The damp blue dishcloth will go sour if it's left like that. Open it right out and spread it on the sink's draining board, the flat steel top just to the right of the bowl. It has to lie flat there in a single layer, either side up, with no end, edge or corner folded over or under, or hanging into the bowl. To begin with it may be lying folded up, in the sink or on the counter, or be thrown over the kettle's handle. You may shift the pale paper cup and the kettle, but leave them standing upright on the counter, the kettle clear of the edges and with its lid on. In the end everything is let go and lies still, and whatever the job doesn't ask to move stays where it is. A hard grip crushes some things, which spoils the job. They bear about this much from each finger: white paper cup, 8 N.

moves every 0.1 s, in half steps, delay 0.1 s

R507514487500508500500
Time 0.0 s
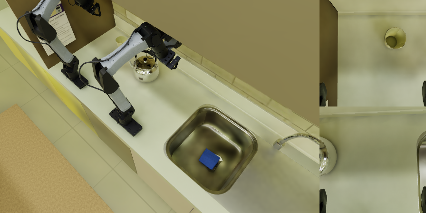C558 R511699437529591530572500431098 L409697530532589534575499434098

R517530474499514498500
R525546457500524497490
R535546447504530492490
R539542449504530489494
R543540451506532488492
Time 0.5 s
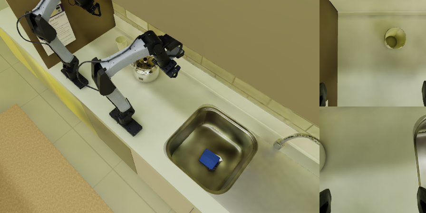C558 R514711428530592524562500422089 L409697530532589534575499434098

R547542453504532486492
R547546450504534486495
R538526465504524486500
R540524463504526486492
R543528461506528485493
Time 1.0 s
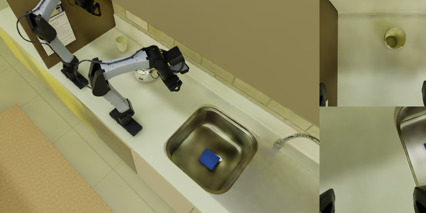C558 R520721419536592518547498412078 L409697530532589534575499434098

R543544448506532488500
R536530461504526489500
R540526463503526488492
R545530460503528485492
R546546448503532488495
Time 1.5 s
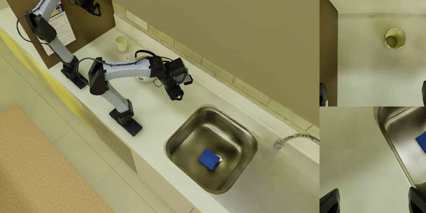C558 R525730411540591512533498406069 L409697530532589534575499434098

R536534459503526490500
R543532461501526489493
R548536457503528488493
R548550444501534489500
R539538456501526492500
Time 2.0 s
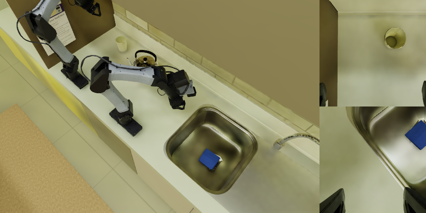C558 R531742400544590504513498401061 L409697530532589534575499434098

R542534457501526489492
R548534454500528487492
R547550443501534489495
R539538456500528490500
R541536455501528489492
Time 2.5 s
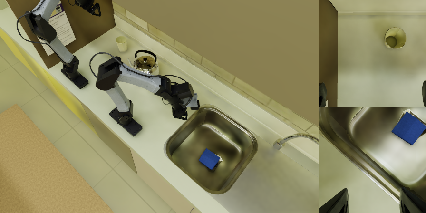C558 R535752392544590497498498400053 L409697530532589534575499434098

R546534451500530487492
R548548439500534487500
R537538453500528490500
R540536453499530488492
R544536450497534487492
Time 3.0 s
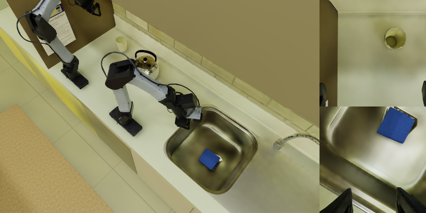C558 R541762384545589490482498402044 L409697530532589534575499434098

R545546441499538488500
R544554437499542488493
R546550436497546487493
R545536447498540484495
R548534444498534484500
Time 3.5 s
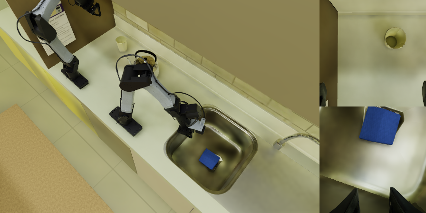C558 R545777374540589479459497409032 L409697530532589534575499434098

R557532440496528482500
R560540437496526485500
R552544443496522485500
R547538453497520487500
R542532459497518487500
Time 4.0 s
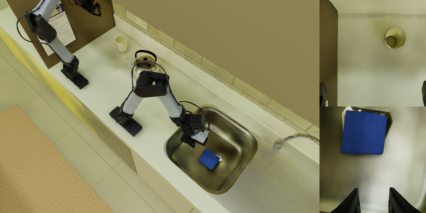C558 R551788365540588473447498415031 L409697530532589534575499434098

R540524463496516488500
R534518468496514488500
R526508475495512491500
R523506477497510492500
R523506477497510492500
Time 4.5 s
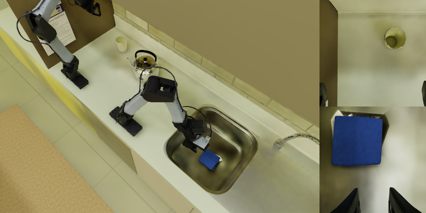C558 R554793362540587470442499419031 L409697530532589534575499434098

R521508478497510492500
R518512478498510494500
R517512479498510494500
R518510478498510494500
R516506482496508495500
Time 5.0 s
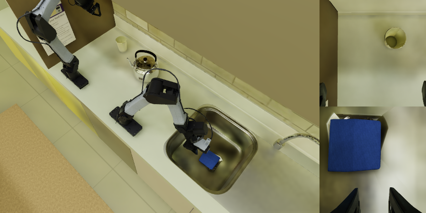C558 R555796360540586469440499420031 L409697530532589534575499434098

R515500483496508495500
R514498486496506495500
R513496487496506495500
R513498487496504495500
R511498489498504497500
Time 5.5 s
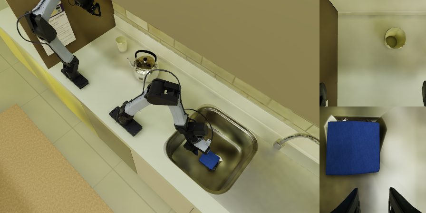C558 R556797359540586468439499421031 L409697530532589534575499434098

R510498490
R507498492
R502500496
hold
hold
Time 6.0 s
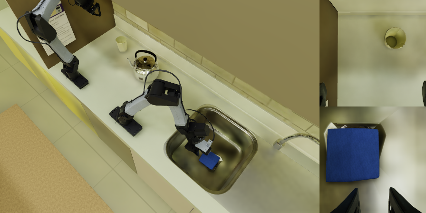C558 R557796358541585466437499422031 L409697530532589534575499434098

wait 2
R505512491
R512526483
R519536475500502500500
R521536475
R524528481
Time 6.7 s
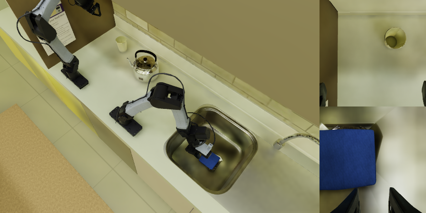C558 R559802354539585465435499424031 L409697530532589534575499434098

R520514489
R516512495
R513514497500494497500
R510518497
R509514498
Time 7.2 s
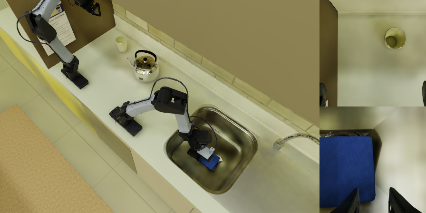C558 R561805352539585464434499425031 L409697530532589534575499434098

R508512501
R512512503502494499500
R511516504502494499500
R507514505502494499500
R505508506503494500500
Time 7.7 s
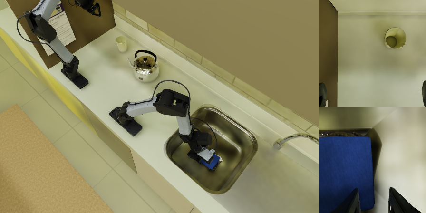C558 R561809351539585464434499425031 L409697530532589534575499434098

R505502506502494499500
R507500505
R505502506
R502502506503494500500
R502502506
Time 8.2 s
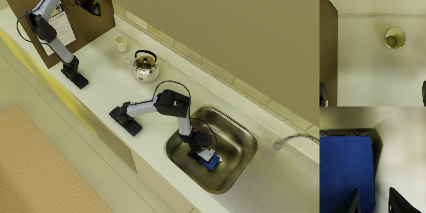C558 R562809351540585465435499424031 L409697530532589534575499434098

R501502504
hold
hold
hold
hold
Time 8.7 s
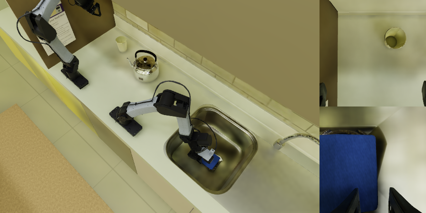C558 R562809352541585466436500423031 L409697530532589534575499434098

R500506500
R500512500
R500514500
R502508499
hold
R500502500500500500495
R500502500500500500495
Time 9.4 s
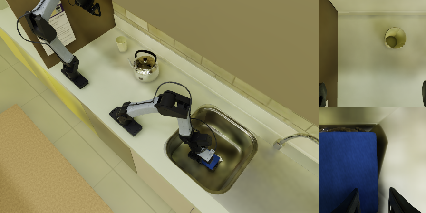C558 R562811352541585466436500423029 L409697530532589534575499434098

R497502500500502500495
R497502500498502501495
R497502500498502501495
R497502500498502501495
R497502500498502501495
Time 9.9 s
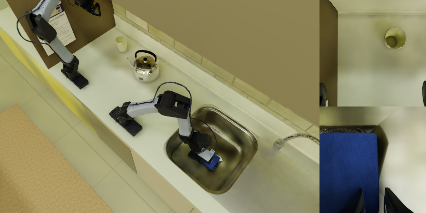C558 R563811351541585466436500423022 L409697530532589534575499434098

R497502500498500501495
R497502500498500501495
R497502500498500501495
R497502500500500500495
R497500500501500502495
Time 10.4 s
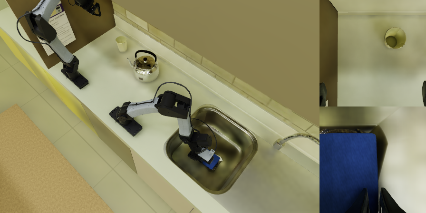C558 R562811351541585466436500423013 L409697530532589534575499434098

R497500500501500502495
R497500502501500502495
R497500502501500502495
R497500502501500502495
R497500502501500502495
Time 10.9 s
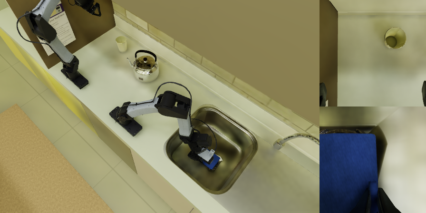C558 R562811351541585466436500423008 L409697530532589534575499434098

R498500501501500502508
hold
hold
hold
hold
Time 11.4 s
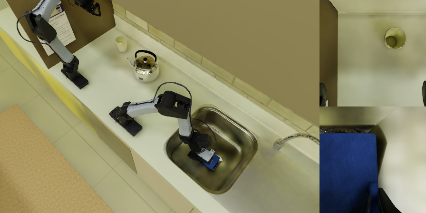C558 R562811351541585466436499423009 L409697530532589534575499434098

hold
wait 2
R502486503501490502500
R505472506502482503500
R509448511505468506500
R513426513508458507500
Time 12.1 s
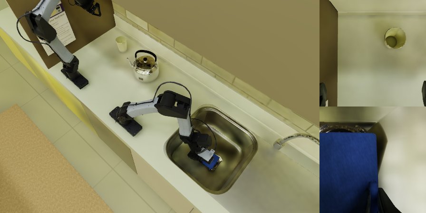C558 R561811352539586468439498421009 L409697530532589534575499434098

R521410514507452509500
R527406515509448511500
R528408516510446515500
R521412517509446518500
R511412514510448523500
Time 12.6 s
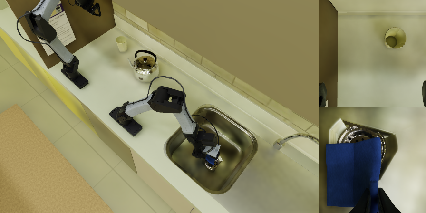C558 R565797354536592485465498407009 L409697530532589534575499434098

R507410512509448524500
R507406505505448526500
R503404500503448526500
R499406496500448528500
R493414491498448530500
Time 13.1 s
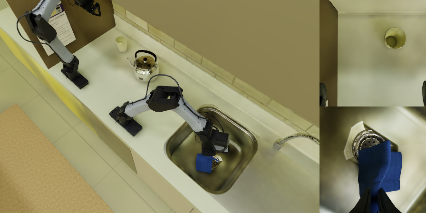C558 R569782354525597495490497401009 L409697530532589534575499434098

R486430483495446529500
R479450476492446529500
R475466471489446524500
R480466468488446517500
R490462465487446506500
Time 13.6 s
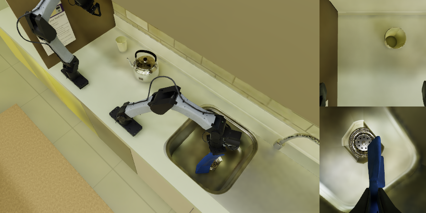C558 R571767349515599495521492403009 L409697530532589534575499434098

R502460460486446496500
R506466465487452493500
R512462470489460489500
R515462480491472489500
R518462488493482488500
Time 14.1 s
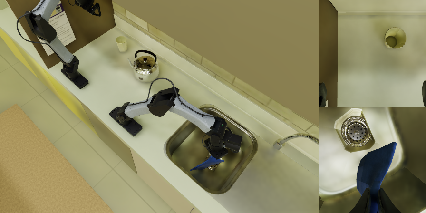C558 R569764343515599494547487413009 L409697530532589534575499434098

R518464491496490488500
R517466492496494488500
R515466493499496488500
R515466493499496488500
R513468494499496488500
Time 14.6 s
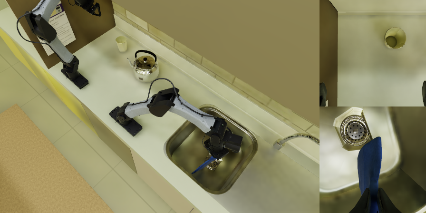C558 R569763343516599493551486415009 L409697530532589534575499434098

R512472496498498491500
R510480500499498493500
R508492501
hold
R501504502
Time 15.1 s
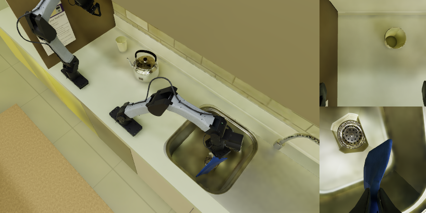C558 R571759342520598493551484416009 L409697530532589534575499434098

R500504500
R500504500
R500504500
R498504501
R498504501
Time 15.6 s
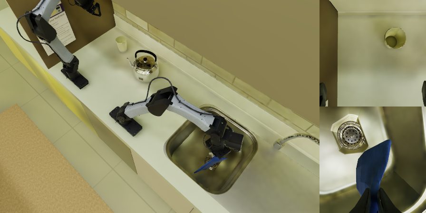C558 R571759342520598493551483416009 L409697530532589534575499434098

R498504501
R498504501
R498504501
R497504500
R498504501
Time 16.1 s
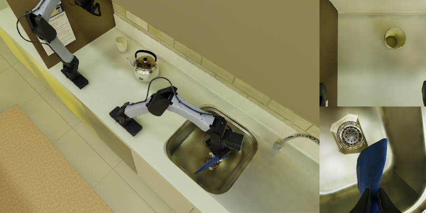C558 R571759342520598493551483416009 L409697530532589534575499434098

R497504500
R497504500
R497504500
R498504501
R497504500
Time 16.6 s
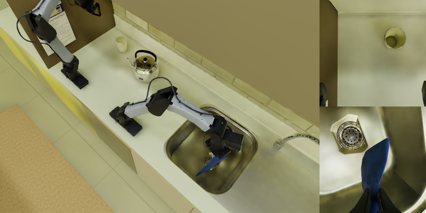C558 R571759342520598493551483416009 L409697530532589534575499434098

R498504501
R498504501
R498504501
R498504501
R498504501
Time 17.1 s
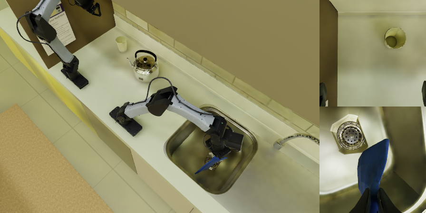C558 R571759342520598493551483416009 L409697530532589534575499434098

R497504500
hold
hold
hold
hold
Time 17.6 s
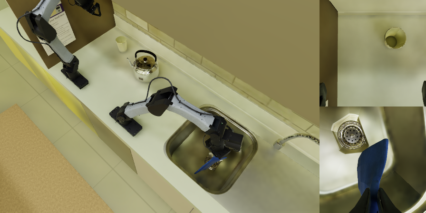C558 R571759342520598493551484416009 L409697530532589534575499434098

hold
hold
hold
hold
hold
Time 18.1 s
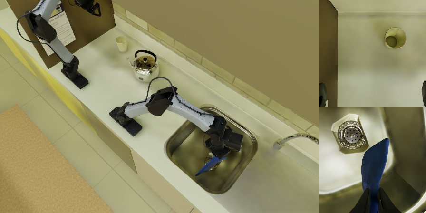C558 R571759342520598493551484416009 L409697530532589534575499434098

hold
hold
hold
hold
hold
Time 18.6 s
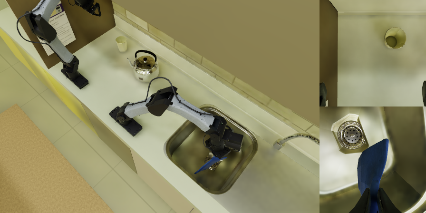C558 R571759342520598493551484416009 L409697530532589534575499434098

hold
hold
hold
hold
hold
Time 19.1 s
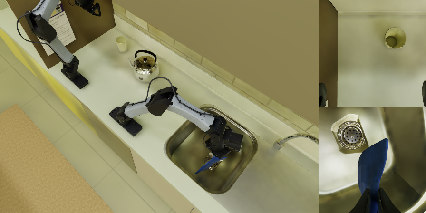C558 R571759342520598493551484416009 L409697530532589534575499434098

hold
hold
hold
hold
hold
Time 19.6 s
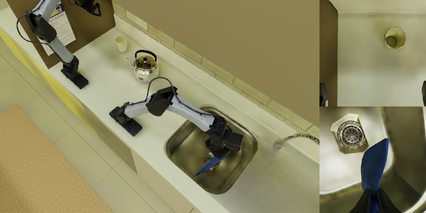C558 R571759342520598493551484416009 L409697530532589534575499434098

hold
hold
hold
hold
hold
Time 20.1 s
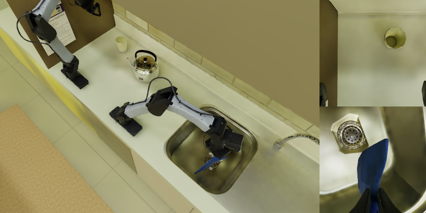C558 R571759342520598493551484416009 L409697530532589534575499434098

hold
hold
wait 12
R507494492498492497500
R510488484495484494500
R519476472492472486500
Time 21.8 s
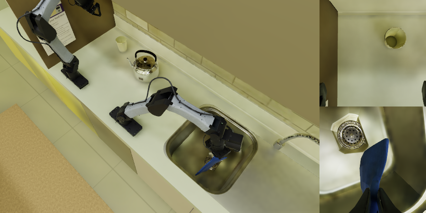C558 R571759342520598493552483416009 L409697530532589534575499434098

R527466463488462482500
R541458458489452476500
R551452458489448473500
R564454455488444469500
R566472458489444470500
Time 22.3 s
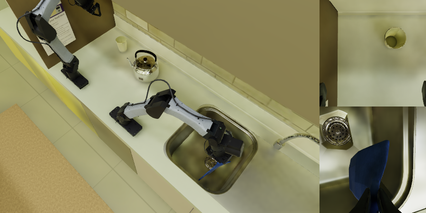C558 R575753332533594492568470433009 L409697530532589534575499434098

R567494459490450467500
R572502459489460463500
R581502454485468456500
R592496448482474448500
R574496465488480459500
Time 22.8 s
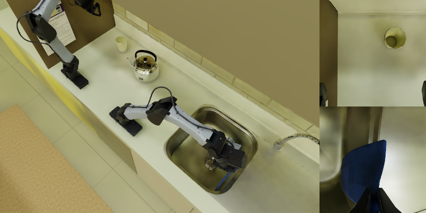C558 R584753323550586494573454450009 L409697530532589534575499434098

R574502462487484457500
R576504455487484454500
R564502465490488462500
R565504456489496457500
R569498448488502453500
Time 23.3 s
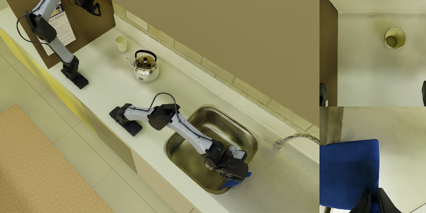C558 R595756314569572491563434459009 L409697530532589534575499434098

R576494438487508444500
R574498429487510442500
R559498430491524453500
R549490433497534467500
R539478436500544477500
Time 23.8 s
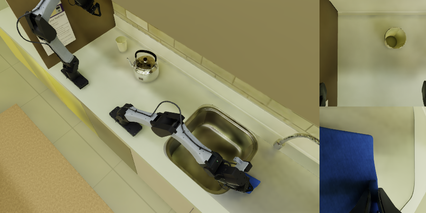C558 R603761303581555481544420458009 L409697530532589534575499434098

R535464431501552482500
R522466434502556486500
R515484445505558491500
R499506460512558496500
R490520467518558496500
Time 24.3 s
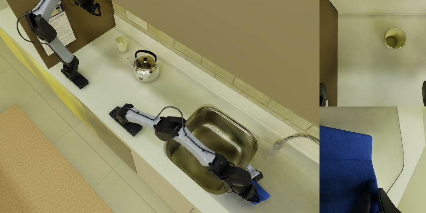C558 R607757290574550455523418447009 L409697530532589534575499434098

R480522475519558495500
R477516477518558491500
R474512483517558489500
R473508485516558488500
R471506490516560488500
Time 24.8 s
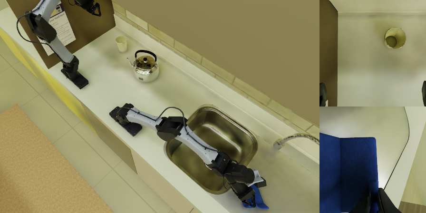C558 R602761286556555439503425434009 L409697530532589534575499434098

R473504491516560485500
R469508494519556482500
R466514496525552480500
R465518497528548478500
R466514499530546474500
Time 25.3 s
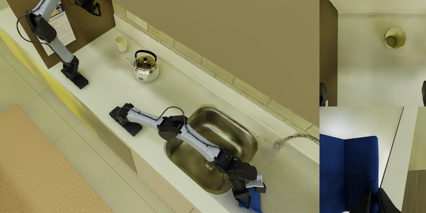C558 R596762285540560431477434429009 L409697530532589534575499434098

R468514502532544472500
R472512504532540472500
R475508504527532479500
R482500504521528478500
R488490501518524478500
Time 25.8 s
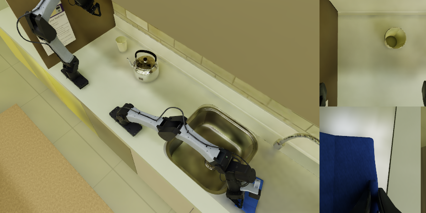C558 R590767286531568434455450426009 L409697530532589534575499434098

R491486502517524476500
R493482501515520478500
R493478498514520479500
R493476498514518479500
R497472500509514483500
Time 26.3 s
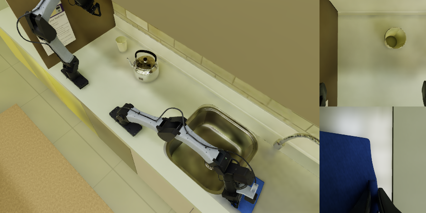C558 R587770286529573438443461428009 L409697530532589534575499434098

R503466498504510486500
R504464499501506489500
R509462498499504488500
R510460497497502490500
R510460497497502490500
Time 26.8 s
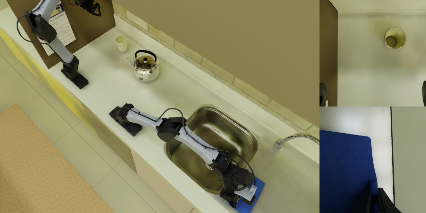C558 R586770286528574439439464429009 L409697530532589534575499434098

R510462497497502490500
R510464497497502492500
R508470497497500492500
R506482498
R504492499
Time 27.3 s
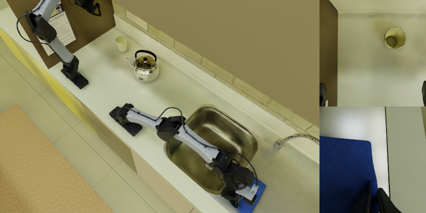C558 R587765286530573438437466430009 L409697530532589534575499434098

hold
R500510500
R500512500
R498512501
R500506500
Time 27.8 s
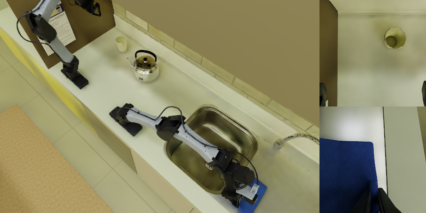C558 R587765286531572438437467430009 L409697530532589534575499434098

R498506501
hold
hold
hold
hold
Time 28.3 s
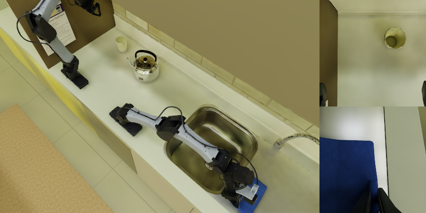C558 R587765286531572438437467430009 L409697530532589534575499434098

hold
R500502500500500503521
R500500500500500503521
R500500500500500503513
hold
R498506501
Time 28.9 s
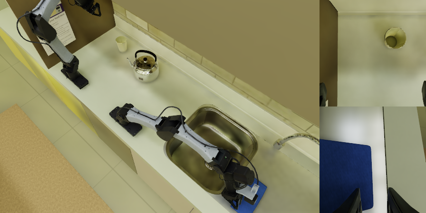C558 R587764286531572438437467430029 L409697530532589534575499434098

R498510501
R497514500
R497514500
R492506509
R486494518
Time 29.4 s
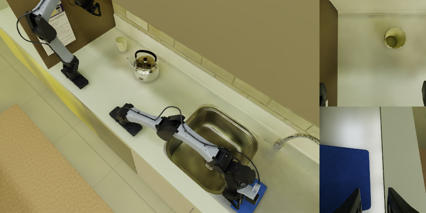C558 R587762285532571437437467430029 L409697530532589534575499434098

R477476529
R473436534
R468384546494500489500
R464354554489500483500
R453350563488502482500
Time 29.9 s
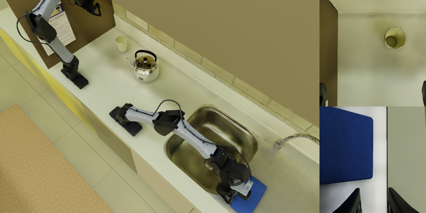C558 R577762294525577441441464428029 L409697530532589534575499434098

R450360565489504480500
R448382564492504483500
R447400562494504487500
R456420548495504491500
R466436537495504491500
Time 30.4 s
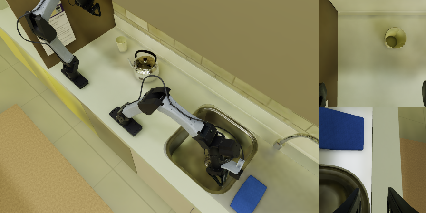C558 R567741307529573439439465429029 L409697530532589534575499434098

R477458523498504494500
R484478515
R489486509
R491486507
R491486507
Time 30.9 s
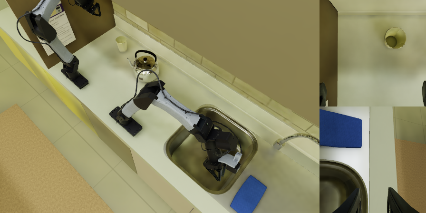C558 R565738309530573438438465429029 L409697530532589534575499434098

R492486506
R492484506
R495482504
R500488503
hold
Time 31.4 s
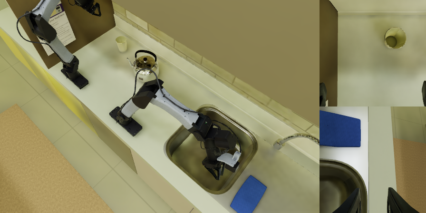C558 R564736310530572437437466430029 L409697530532589534575499434098

R501504502
R500506500
R500506500
R500506500
R500504500
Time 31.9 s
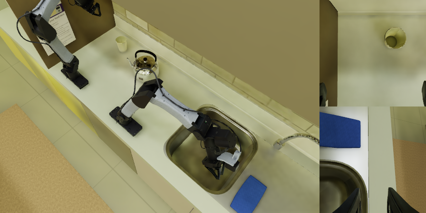C558 R564735310530572437437466430029 L409697530532589534575499434098

hold
R502504499
hold
hold
hold
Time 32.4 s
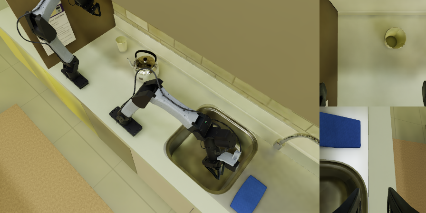C558 R564735310530572437437466430029 L409697530532589534575499434098

hold
hold
hold
hold
hold
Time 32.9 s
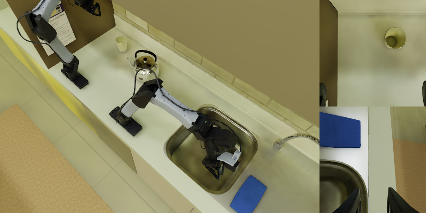C558 R564735310530572437437466430029 L409697530532589534575499434098

done
